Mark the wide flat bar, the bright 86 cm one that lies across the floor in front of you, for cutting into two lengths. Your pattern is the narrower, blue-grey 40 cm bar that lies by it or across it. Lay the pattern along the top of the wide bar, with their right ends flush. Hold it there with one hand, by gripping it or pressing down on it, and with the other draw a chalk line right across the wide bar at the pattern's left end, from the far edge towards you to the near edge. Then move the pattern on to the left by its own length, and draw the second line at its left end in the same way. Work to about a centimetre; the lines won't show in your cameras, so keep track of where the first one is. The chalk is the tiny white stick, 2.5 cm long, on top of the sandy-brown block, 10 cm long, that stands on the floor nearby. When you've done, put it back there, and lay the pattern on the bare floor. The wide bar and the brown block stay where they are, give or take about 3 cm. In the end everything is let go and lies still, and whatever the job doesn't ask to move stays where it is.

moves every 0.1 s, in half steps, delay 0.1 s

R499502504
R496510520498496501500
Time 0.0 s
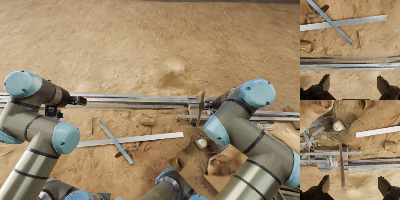C551 R571641354504588548400501507087 L412643362499588548400498502087

R491524543498490501500
R481542568496486501500
R466556588496482501500
R445574605494478502500
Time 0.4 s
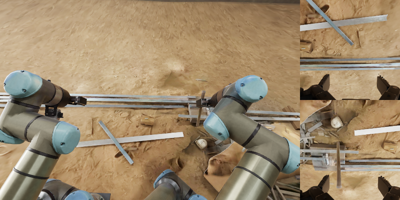C551 R569646363501588547400500501087 L412643362499588548400498502087

R420592618494474502500
R388610625494472500500
R355628621494470500500
R322644609493468498500
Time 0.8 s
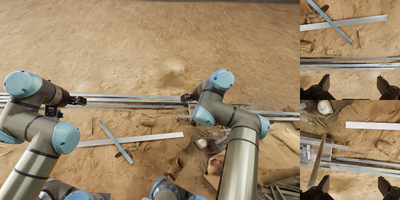C551 R553663384493590543401500484087 L412643362499588548400498502087

R291658588493468498500
R267668560495466498500
R251676526495466498500
R245678490495468498500
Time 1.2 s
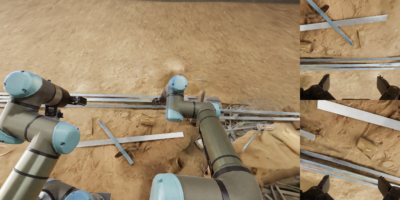C551 R514692399485592538407500464087 L412643362499588548400498502087

R250676456497470497500
R267670425499472496500
R292658404499472496500
R320642392499476496500
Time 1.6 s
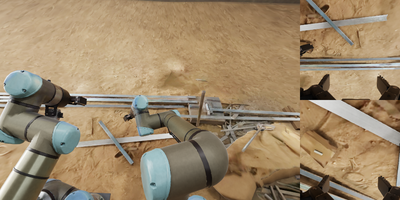C551 R469723391480592533416501446087 L412643362499588548400498502087

R351622392499480498500
R386600402499484498500
R420574422499488498500
R453546450499492498500
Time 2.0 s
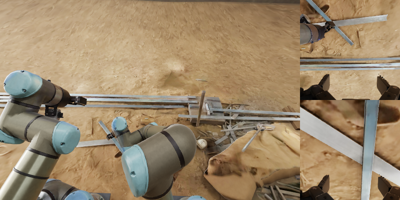C551 R443745372478593530423502436087 L412643362499588548400498502087

R480520477
R496506495
hold
hold
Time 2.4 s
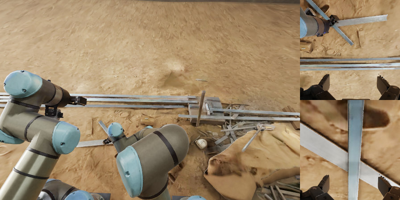C551 R439749368477593529425502434087 L412643362499588548400498502087

hold
R500506500
R499508498
R501510497
R501508497
R499508498
R500506500
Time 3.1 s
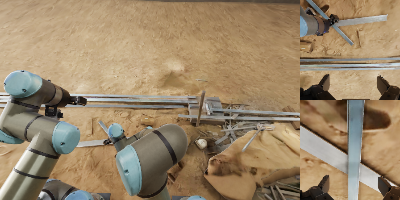C551 R439750367477593529425502434087 L412643362499588548400498502087

R500506500
R500504500
R500506500
R500506500
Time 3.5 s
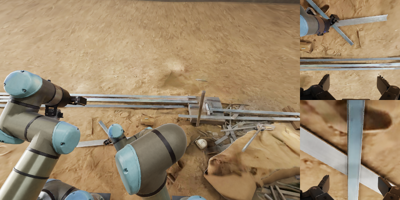C551 R439751367477593529425502434087 L412643362499588548400498502087

R499506498
R499506498
R501506497
R500506500
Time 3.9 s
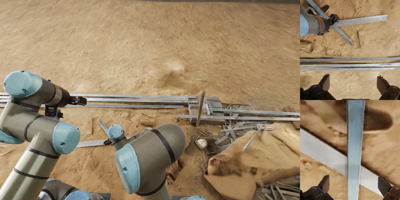C551 R439752367477593529425502434087 L412643362499588548400498502087

R500506500
R500506500
hold
hold
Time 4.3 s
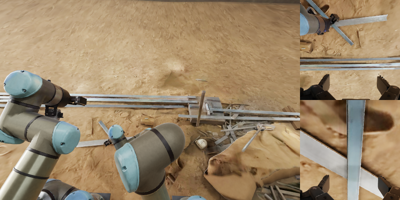C551 R439753367477593529425502434087 L412643362499588548400498502087

hold
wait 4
R500500500501498502487
R500500500501498502487
R500500500501500502460
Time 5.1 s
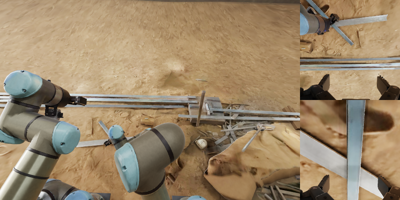C551 R439753367477593529425502434081 L412643362499588548400498502087

R500500500500500500460
R500500500500500500460
R500500500500500500460
R500500500500500500460
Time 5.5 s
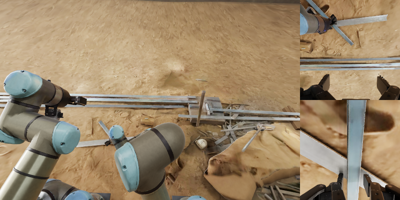C551 R439753367476593529425502434036 L412643362499588548400498502087

R500500500500500500468
R500500500500500500476
R500500500500500500476
R500500500500500500476
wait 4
R500496500
R500492500
R500484500
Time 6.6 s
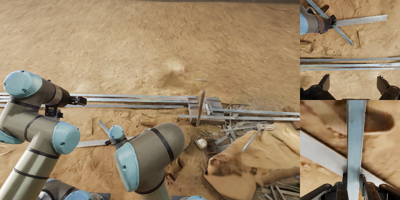C551 R439753367477593529425502434024 L412643362499588548400498502087

R500476500
R498472501
R499474503
R499474503
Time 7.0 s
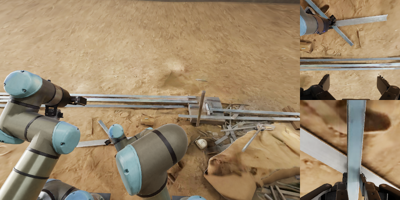C551 R439750367477593529425502434024 L412643362499588548400498502087

R499472503
R499480503
R499488503
R499494503
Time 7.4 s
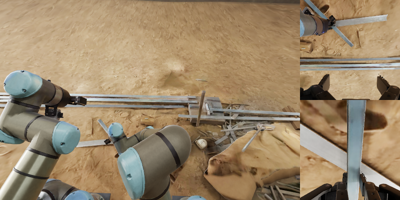C551 R439747367477593529425502434024 L412643362499588548400498502087

R499494503
R499494503
R499496503
R499496503
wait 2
R501498504
R511498507499496498490
R525500512498492494490
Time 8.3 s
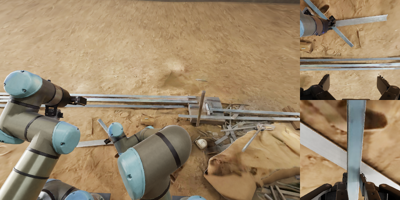C551 R440746367477593529425502434024 L412643362499588548400498502087

R539500516497486492490
R551500521497482492490
R563498523497478492490
R574500524495474491490
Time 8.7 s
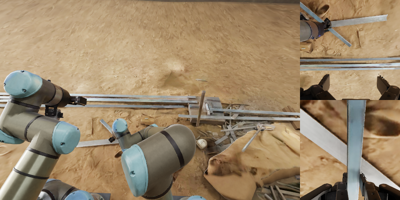C551 R447746370478594526432504427024 L412643362499588548400498502087

R582498523494472489490
R588498523495470491490
R593496519496468493490
R596498516494466494490
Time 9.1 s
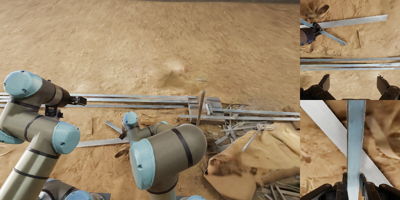C551 R462746375480596519446505416024 L412643362499588548400498502087

R597496511492464496490
R596494508493464498490
R594492504494464502490
R591492501496464501490
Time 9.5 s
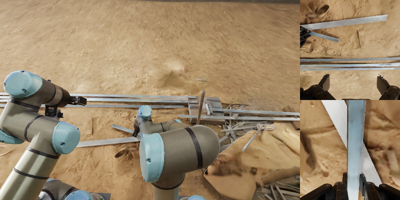C551 R480745377479597510467502406024 L412643362499588548400498502087

R588492497498466505490
R582490493498468505490
R577490491498470507490
R568490489501472508490
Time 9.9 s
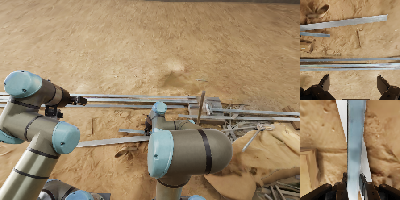C551 R496743377475597503488500401024 L412643362499588548400498502087

R561490488501474508490
R551490489501478508490
R543492490503480508490
R535494490503484508490
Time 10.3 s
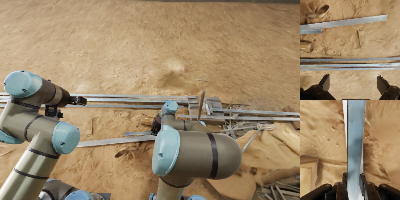C551 R507741375470595499504501400024 L412643362499588548400498502087

R525496492502488506490
R515496495501494502490
R505500496
hold
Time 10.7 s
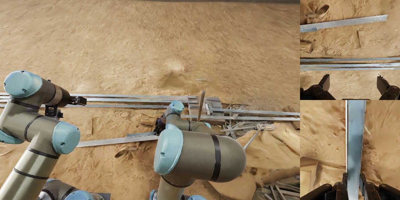C551 R511741374467594498511502401024 L412643362499588548400498502087

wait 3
L506504504500502500500
L520512521498510501500
L545526544496520499500
L568544568493530498500
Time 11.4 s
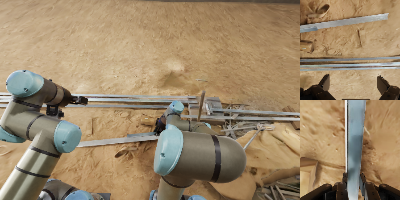C551 R511741373467594498511502401024 L414644364501588547400498506087

L588558584493540498500
L604574595493548498500
L619594601493556498500
L628612604494560496500
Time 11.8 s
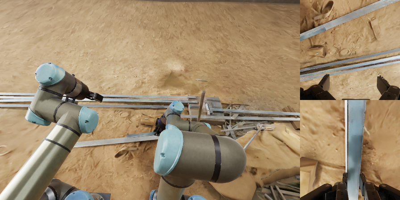C551 R511741373467594498511502401024 L431655380514590542405500531087

L634628600496566493500
L635640593497568491500
L635650581501568489500
L631656567504568486500
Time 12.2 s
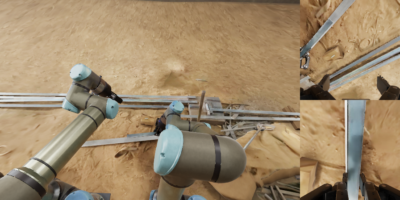C551 R511741373467594498511502401024 L455679398533590530426505567087

L623658551507566485500
L610660532507564485500
L599654517511558483500
L586646504511554482500
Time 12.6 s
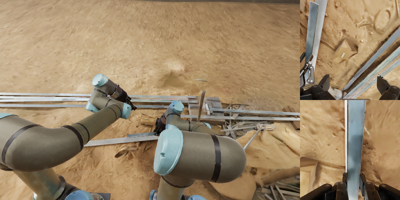C551 R511741373467594498511502401024 L477707407551584516460506591087

L572632494511548482500
L559614486509542484500
L545590485510532486500
L533568486507524489500
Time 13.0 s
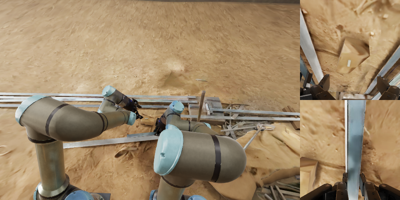C551 R511741373467594498511502401024 L490730406563577505489503599087

L520542489504514492500
L509520495501506497500
L504504499
hold
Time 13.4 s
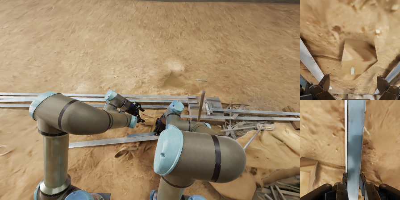C551 R511741373467594498511502401024 L493737405567574502498500600087

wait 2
R500506500 L502506499
R500514500 L506510500
R500518500 L506514500
R500514500 L506510500
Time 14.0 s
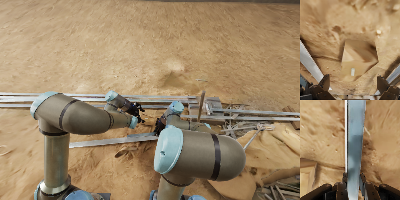C551 R511742373467594498511502401024 L494738405567575501498500600087

R500512500 L504508501
R500512500 L504508501
R500512500 L504508501
R498512501 L504508501
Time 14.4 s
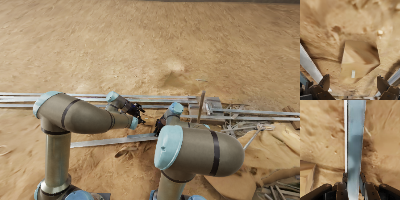C551 R511745373467594498511502401024 L495740405567575501498500600087

R498510501 L504506501
R500508500 L503504501
R500506500 L503502501
R500506500 L503502501
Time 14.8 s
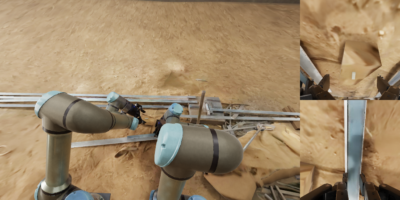C551 R511746373467594498511502401024 L495741405567575501498500600087

R500508500 L503502501
R500506500 L501502502
R500506500 L501502502
R500504500 L501502502
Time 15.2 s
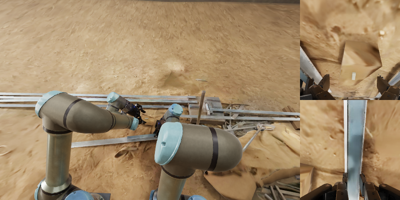C551 R511748373467594498511502401024 L495741405567575501498500600087

R500506500 L503502503
R500506500 L503502503
R500506500
R500506500
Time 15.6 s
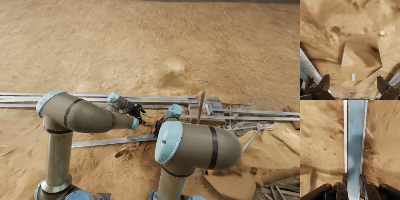C551 R511749373467594498511502401024 L496742405567575501498500600087

R500506500
R500506500
R500504500
R500504500
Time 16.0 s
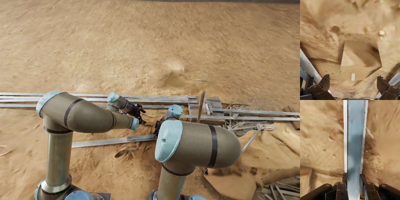C551 R511750373467594498511502401024 L496742405567575501498500600087

hold
hold
hold
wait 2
L500500500500500500487
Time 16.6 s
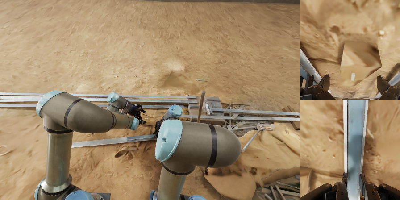C551 R511750373467594498511502401024 L496742405567575501498500600087

L500500500500500500487
L500500500500500500460
L500500500500500500460
L500500500500500500460
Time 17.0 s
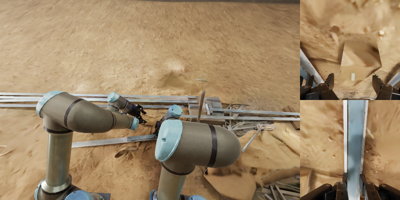C551 R511750373467594498511502401024 L496742405567575501498500600065

L500500500500500500460
L500500500500500500460
L500500500500500500466
L500500500500500500478
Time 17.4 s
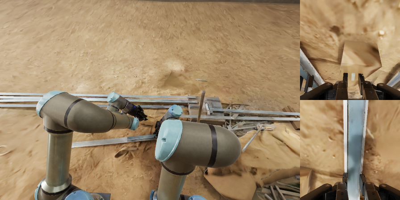C551 R511750373467594498511502401024 L496742405567575501498500600014

L500500500500500500493
L500500500500500500495
L500500500500500500495
L500500500500500500495
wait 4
L500496500
L500492500
L499482498
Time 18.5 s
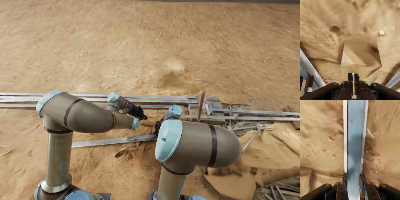C551 R511750373467594498511502401024 L496742405567575501498500600005

L497474499
L494468496
L494468494
L494474494
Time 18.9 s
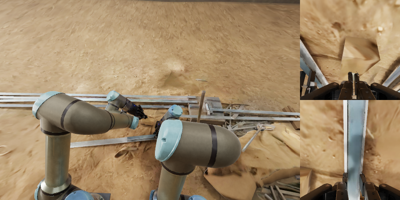C551 R511750373467594498511502401024 L495738405567575501498500600005

L492476494
L489474493
L492478494
L494490496
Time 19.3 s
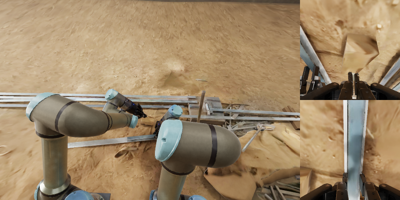C551 R511750373467594498511502401024 L494733404567575501498500600005

hold
hold
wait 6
L499502496496496501495
L495506491491490505495
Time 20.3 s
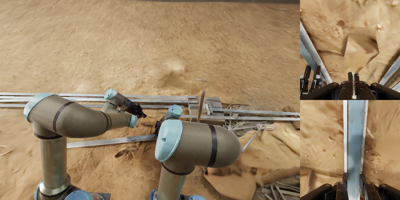C551 R511750373467594498511502401024 L494732403567575501497500600005

L493512486484482510495
L491514480481478513495
L488518477478474516495
L483518474476470517495
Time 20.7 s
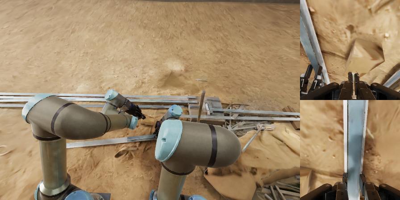C551 R511750373467594498511502401024 L492734401562579501486509599005

L479522469475464519495
L476522466474460522495
L473522463472456524495
L468522462472452524495
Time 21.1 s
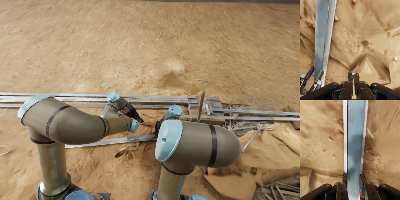C551 R511750373467594498511502401024 L488738395551586501462521590005

L464522462475450525495
L461520460477448525495
L457518462481448525495
L455518460483446525495
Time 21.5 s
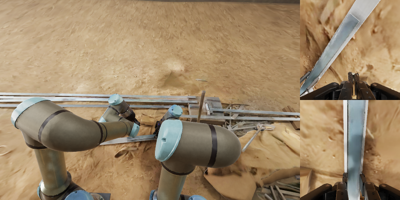C551 R511750373467594498511502401024 L481742388537593501432526569005

L453516461486446526495
L454514463488446525495
L452510466491448524495
L453508467493450523495
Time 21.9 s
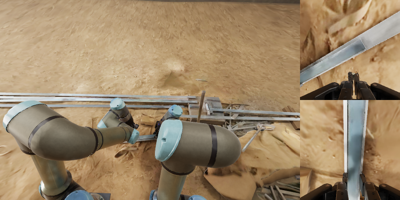C551 R511750373467594498511502401024 L472745381520598503410518539005

L454506469497454522495
L457506472498458520495
L458504476501462516495
L464502481501466515495
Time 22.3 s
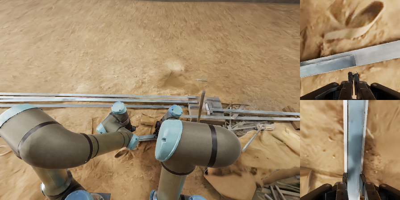C551 R511750373467594498511502401024 L464746376506600504401506511005

L469500483503470514495
L477500487502476512495
L482500489503482508495
L490502495501490504495
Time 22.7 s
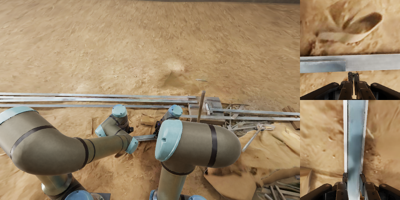C551 R511750373467594498511502401024 L458746373497600506400498492005

L495502498
hold
hold
hold
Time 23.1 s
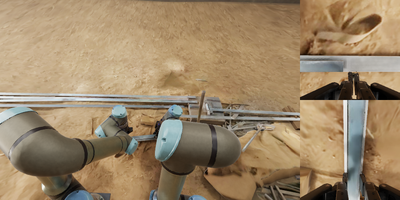C551 R511750373467594498511502401024 L457746372496600506401497489005

hold
R500506500 L504504499
R500512500 L508510499
R500514500 L513514500
R500512500 L513514500
R500508500 L510512499
R500508500 L508510499
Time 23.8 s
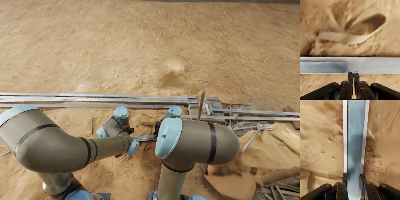C551 R511752373467594498511502401024 L459748372496600506401497489005

R500506500 L506510500
R500504500 L506508500
L504506501
R499502498 L504504501
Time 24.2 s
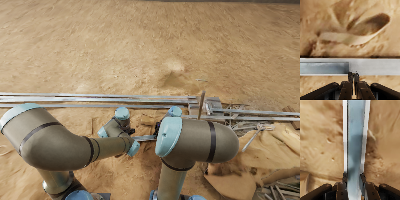C551 R511753374467594498511502401024 L460750372496600506401497489005

L502504499
L503502497
L501502496
L502504493
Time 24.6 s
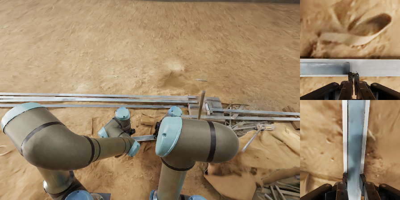C551 R511753373467594498511502401024 L461750372496600506401497489005

L500504494
L502504493
L500504494
L502504493
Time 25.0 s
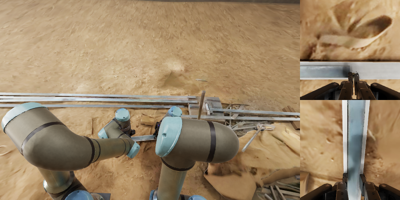C551 R511753373467594498511502401024 L461751371496600506401497489005

R500500500499500498490 L501502489
L502502482
L501502478
L502502480
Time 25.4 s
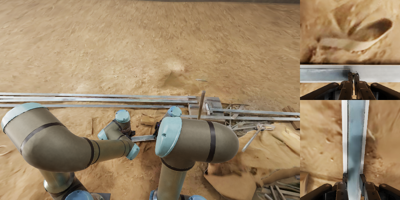C551 R511753373468595498511502401024 L461751369496600507401497489005

R501500502501500497490 L502502482
L502502482
L502502482
L502500480
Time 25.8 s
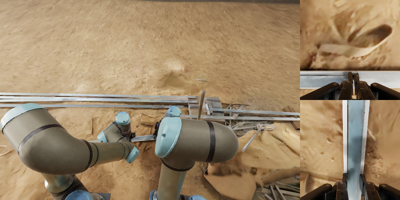C551 R511753373469595499511502401024 L461752366496600507401496489005

L502500482
L502500482
R500500500499500498490 L503500484
L504500486
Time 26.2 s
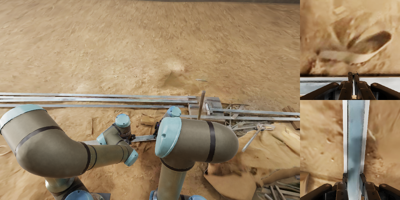C551 R511753373469595499511502401024 L461752362496600506401496489005

L502498489
L503498490
R500498500501500497490 L501492491
L499490492
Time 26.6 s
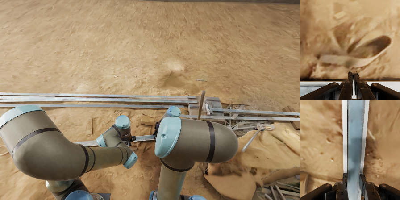C551 R511754373470595498511502401024 L462752360496600506401496489005

L500486494
L501490496
R500494500 L499484492
R500488500 L495478487
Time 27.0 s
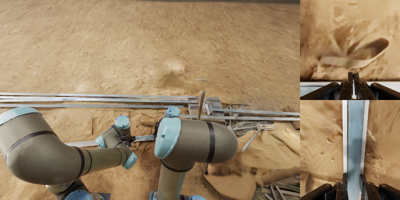C551 R511753373471596499511502401024 L462750359496600506401496489005

R500480500 L492474482
R501474502 L491476480
R501482502 L494486487
R501492502 L498494494
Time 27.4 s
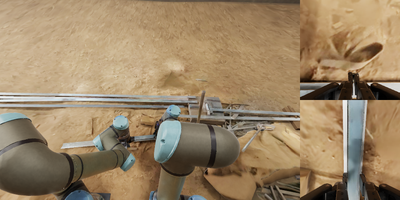C551 R511750373471596499511502401024 L460746356496600506401497489005

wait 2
L493500504
L477500514
L453500531
L427498546498500501495
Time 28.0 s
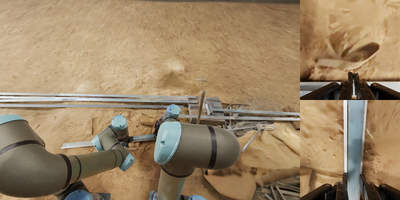C551 R511749373471596499511502401024 L458746357496600506401496489005

L400498553
L375498555496500501495
L356498554496500501495
L337498547494500502495
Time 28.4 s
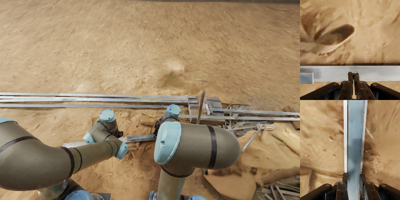C551 R511749373471596499511502401024 L438746366495600505401495489005

L320498536
L309500521496500499495
L303500506
L306502490497500497495
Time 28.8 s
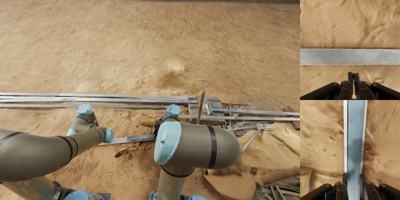C551 R511749373471596499511502401024 L405746372494600502401495490005

L315502477
L330502465497500497495
L350502458
L378502457
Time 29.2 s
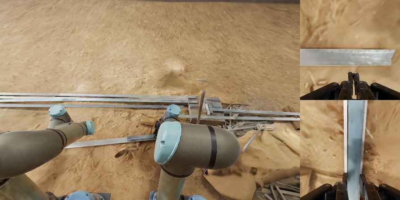C551 R511749373471596499511502401024 L372746367496600500401496490005

L409502463
L444500479
L476498491
L494498500
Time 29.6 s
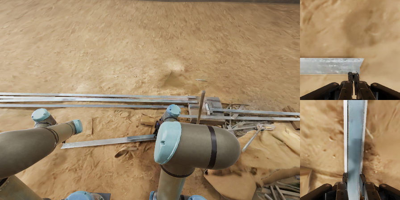C551 R511749373471596499511502401024 L357747361496600500401496490005

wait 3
R489500504
R460498514
R414498527499500498490
R364496536499500496490
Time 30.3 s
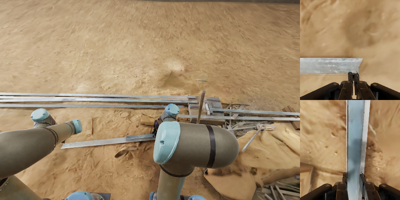C551 R507749375471596499511502401024 L357746361496600500401496490005

R321498534
R285498520
R256502499499500498490
R241502472
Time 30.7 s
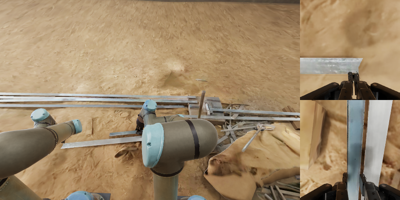C551 R473749380472596498511502401024 L357746361496600500401496490005

R241504447
R259506426501500502490
R290506417
R339506424501500504490
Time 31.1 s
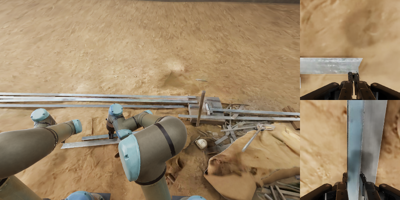C551 R427749371472596498511502401024 L357746361496600500401496490005

R398502448
R456502475
R489500493
hold
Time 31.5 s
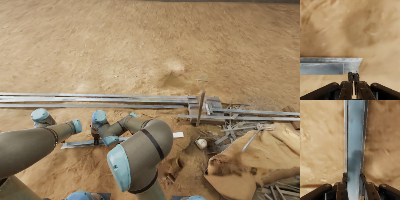C551 R410750363471596499511502401024 L357746361496600500401496490005

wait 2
R501506497 L504504501
R501512497 L508510499
R499514498 L513514500
R499512498 L514518497
R500508500 L513516500
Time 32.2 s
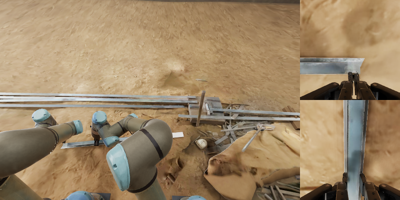C551 R410752363471596499511502401024 L358748361496600500401496490005

R499508498 L510516499
R499506498 L508512499
R499504498 L508510497
L508508497
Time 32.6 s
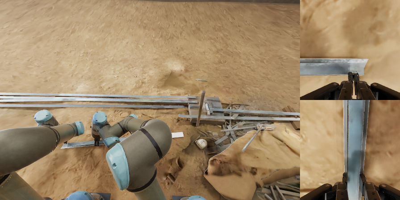C551 R410753363471596499511502401024 L359749362496600500401496490005

R499502498 L506508498
L505508496
L502508495
L504506492
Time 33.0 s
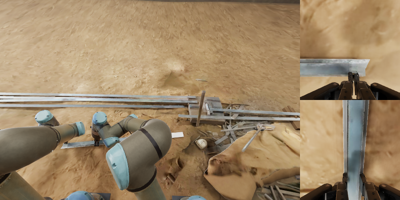C551 R410753362471596499511502401024 L360750361496600500401496490005

L502506493
L503508490
R500502500499500498490 L502508493
L502508489
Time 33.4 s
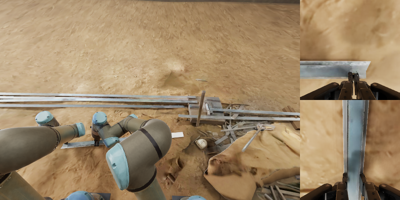C551 R410753362471596499511502401024 L360751360496600500401496490005

L502506489
L501504485
L501502485
R501498502499500498490 L502504480
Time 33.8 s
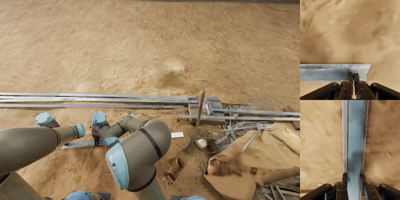C551 R410753362472596499511502401024 L360752359496600500401496490005

L504504480
L503504478
L503504478
R500500500501500497490 L501504478
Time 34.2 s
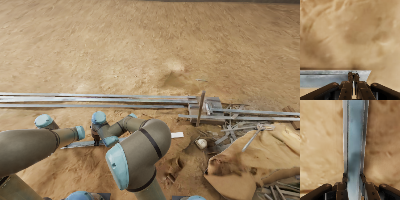C551 R410753362473596498511501401024 L361752356496600500401496490005

L504504480
L504504480
L504504480
L502504480
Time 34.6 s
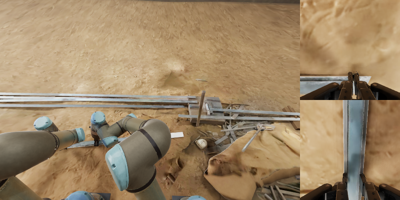C551 R410753362474597499511502401024 L361752353496600500401496490005

L502502480
R500500500499500498490 L501502485
L502502487
L501494491
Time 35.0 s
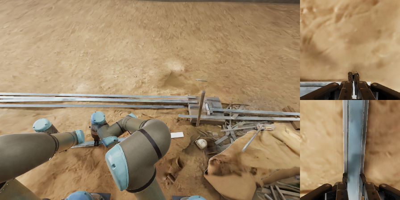C551 R410753362474597499511502401024 L361752350496600500401496490005

L499486492
R500494500 L496476493
R502488499 L492474496
R511482501 L491470499
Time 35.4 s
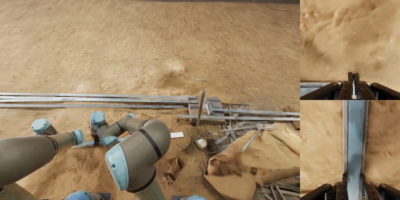C551 R410753362475597498511501401024 L361750348496600500401496490005

R518478504 L491470499
R518484504 L493478498
R514488504 L496486499
R511490501 L500490500
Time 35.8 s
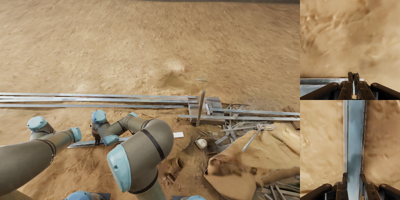C551 R413750363475597499511501401024 L359745348496600500401496490005

R511490502 L500488500
R511490502 L500490500
R510492503 L500490500
R509492501 L500492500
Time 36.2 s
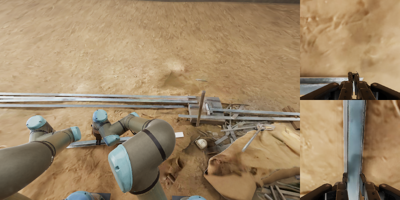C551 R415749363475597499511501401024 L359743348496600500401496490005

R505494502 L500494500
R507494502 L500496500
R507494502 L500494500
R507494502 L500494500
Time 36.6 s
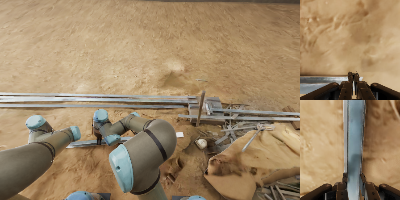C551 R416749363475597499511501401024 L359742348496600500401496490005

R507494502 L500494500
R507494502 L500496500
R507494502 L500496500
R505494502 L500496500
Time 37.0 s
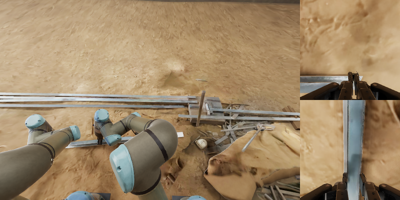C551 R417749363475597499511501401024 L359741348496600500401496490005

R505494502 L500496500
R505494502 L501494502
R507494502 L500496500
R507496502 L500494500
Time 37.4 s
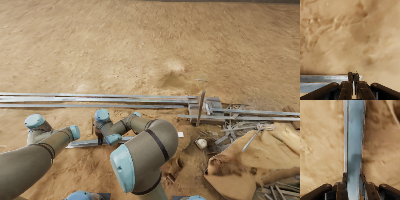C551 R418748363475597499511501401024 L359740348496600500401496490005

R507494502
R505494502 L500496500
R504494501
R503496501
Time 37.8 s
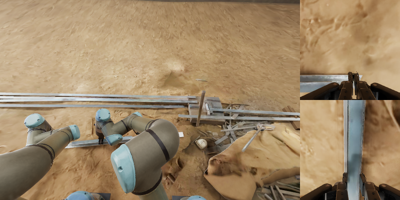C551 R419748363475597499511501401024 L359739348496600500401496490005

hold
R501496502
R501496502
R501496502
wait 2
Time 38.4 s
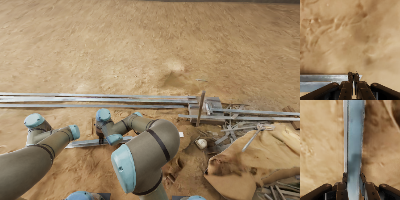C551 R419748363475597499511501401024 L359739348496600500401496490005

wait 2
R513500506
R554498522501502497490
R613496540
R671494549501502496490
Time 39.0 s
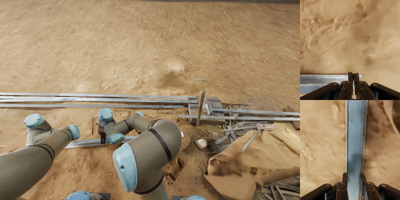C551 R425747365475597499511502401024 L359739348496600500401496490005

R714494545499502498490
R742494529499504498490
R757498503
R753502473499504498490
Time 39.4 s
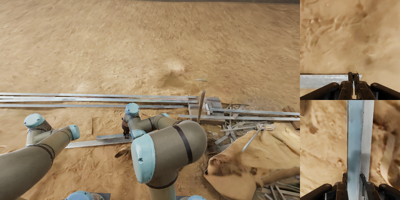C551 R464746372477597499509501400024 L359739348496600500401496490005

R737508445500504500490
R709510425501506502490
R675514411
R638514409499504504490
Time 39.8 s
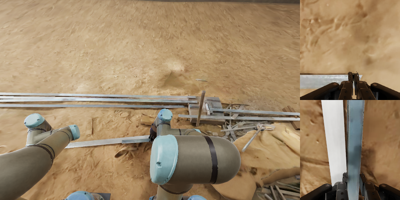C551 R506748362476597500506502400024 L359739348496600500401496490005

R602516415
R568512432501504504490
R538510455
R515504482
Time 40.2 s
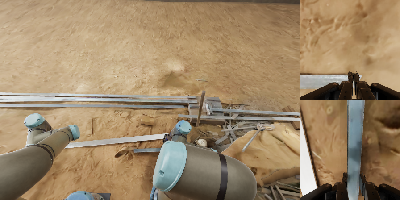C551 R524750348474597501504502400024 L359739348496600500401496490005

R503502497
hold
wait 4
L512500517501506497495
L544498561504524494495
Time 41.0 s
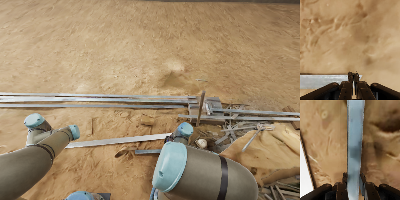C551 R526751346474597501503502400024 L359739348496600500401496490005

L595498624511548488495
L655496675516572484495
L717496703521592480495
L657498632514564487495
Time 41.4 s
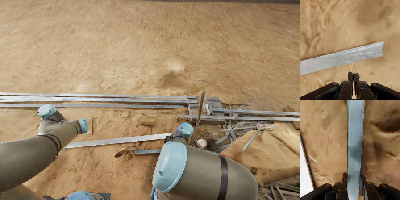C551 R526751346474597501503502400024 L379739372505600507403503523005

L693498625516570484495
L750496626518584479495
L723496608517574482495
L733496575517574482495
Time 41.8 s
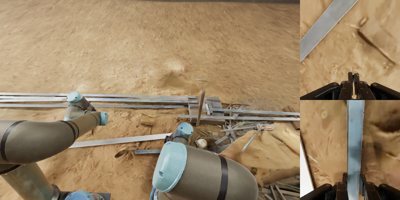C551 R526751346474597501503502400024 L419738397522597512427508568005

L768496554519580481495
L739496545516570484495
L715498516513562483495
L709496499515560482495
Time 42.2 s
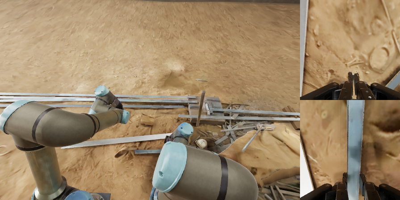C551 R526751346474597501503502400024 L461737407536593508463506593005

L745496488516570480495
L650498481511542488495
L566500488504520494495
L516500497
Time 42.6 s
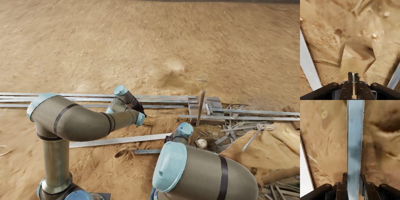C551 R526751346474597501503502400024 L495737405547588502497500600005

hold
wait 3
R500504500 L500504500
R500508500 L500508500
R500510500 L500510500
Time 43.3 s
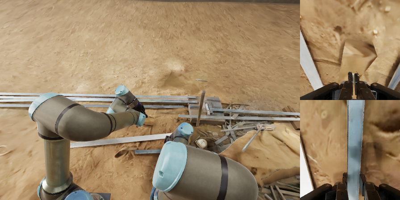C551 R526751346474597501503502400024 L496737405547588501498500600005

R499508498 L500508500499500498495
R499506498 L499508498
R499506498 L497508499
R499508498 L497506499
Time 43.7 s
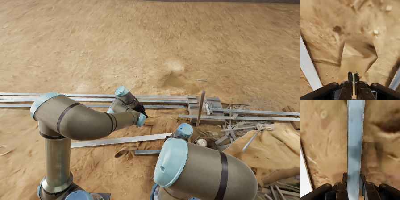C551 R526752346474597501503502400024 L496738405548588501498500600005

R499508498 L497506499
R500506500 L499506498
R500506500 L499508498
R500506500 L499508498
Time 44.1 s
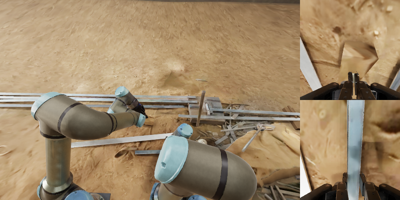C551 R526753346474597501503502400024 L496739405548588501498500600005

R499506498 L497508499
R499504498 L497506499
R499506498 L497506499499500498495
R500506500 L499506498
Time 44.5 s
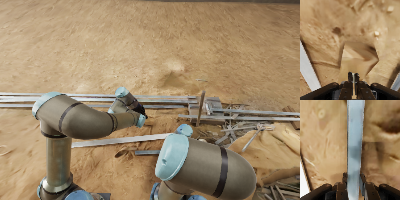C551 R526754346474597501503502400024 L496740405548588501498500600005

R500506500 L499508498
R499504498 L499506498
R499504498 L497506499
L497504499
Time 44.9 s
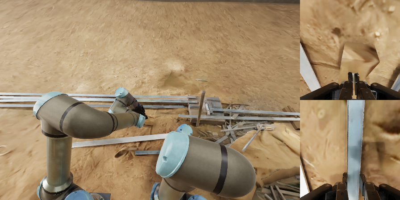C551 R526755346474597501503502400024 L496741405549587501498500600005

R499502498500500500514 L499504498500498500519
R499502498500500500514 L499502498500498500519
R499502498500500500514 L499502498500500500519
R499502498498500501507 L499502498500500500507
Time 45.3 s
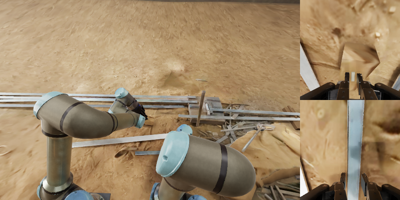C551 R526755346474597501503502400035 L496742405549587501497500600020

hold
hold
hold
hold
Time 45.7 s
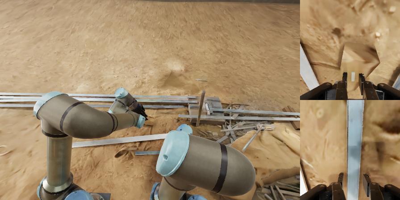C551 R525756346474597501503502400038 L496742405549587501497500600024

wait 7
R500490500500500500540 L498490501500500500540
R502482499500500500540 L496482501500500500540
R503470503502500499540 L496470501500500500540
R505468502502500499535 L495466504500500500540
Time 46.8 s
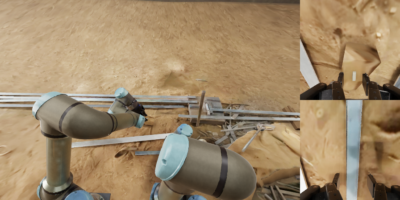C551 R525754346474597500503501400060 L496740404549587501497500600045

R506464504502500499521 L494462502500500500536
R505472502500500500508 L494470502502500499523
R503472503 L495468504502500499510
R505470502 L495468504
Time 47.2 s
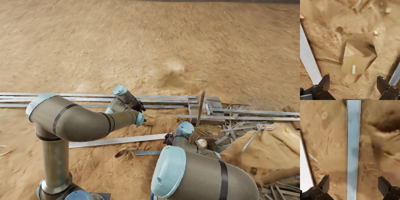C551 R526748346474597500503501400088 L495735404549587501497500600087

R506464504 L492464503
R506468504 L494468502
R505470502 L495466504
R505468502 L495466504
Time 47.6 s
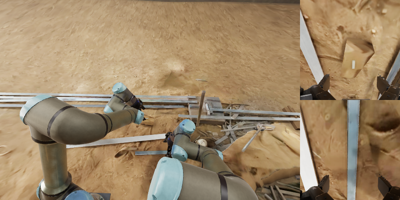C551 R526743346474596500503501400088 L494730404549587501497500600087

R505466502 L493462504
R505468502 L494466502
R503480503 L497476503
R503492503 L499488503
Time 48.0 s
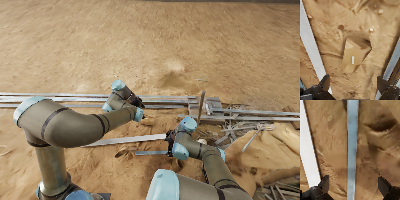C551 R527738346474597500503501400088 L493725405549587501497500600087

L499494503
L499496503
L499496503
hold
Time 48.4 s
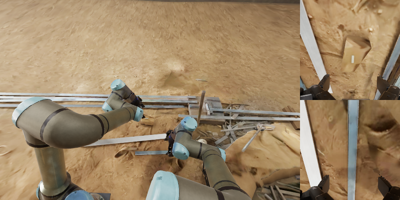C551 R527737346474597501503502400088 L493724405549587501497500600087

hold
hold
hold
hold
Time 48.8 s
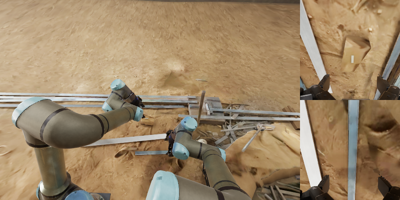C551 R527737346474597501503502400088 L493724405549587501497500600087

hold
hold
hold
hold
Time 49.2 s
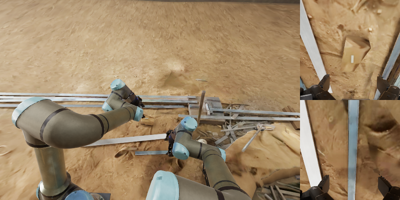C551 R527737346474597501503502400088 L493724405549587501497500600087

done
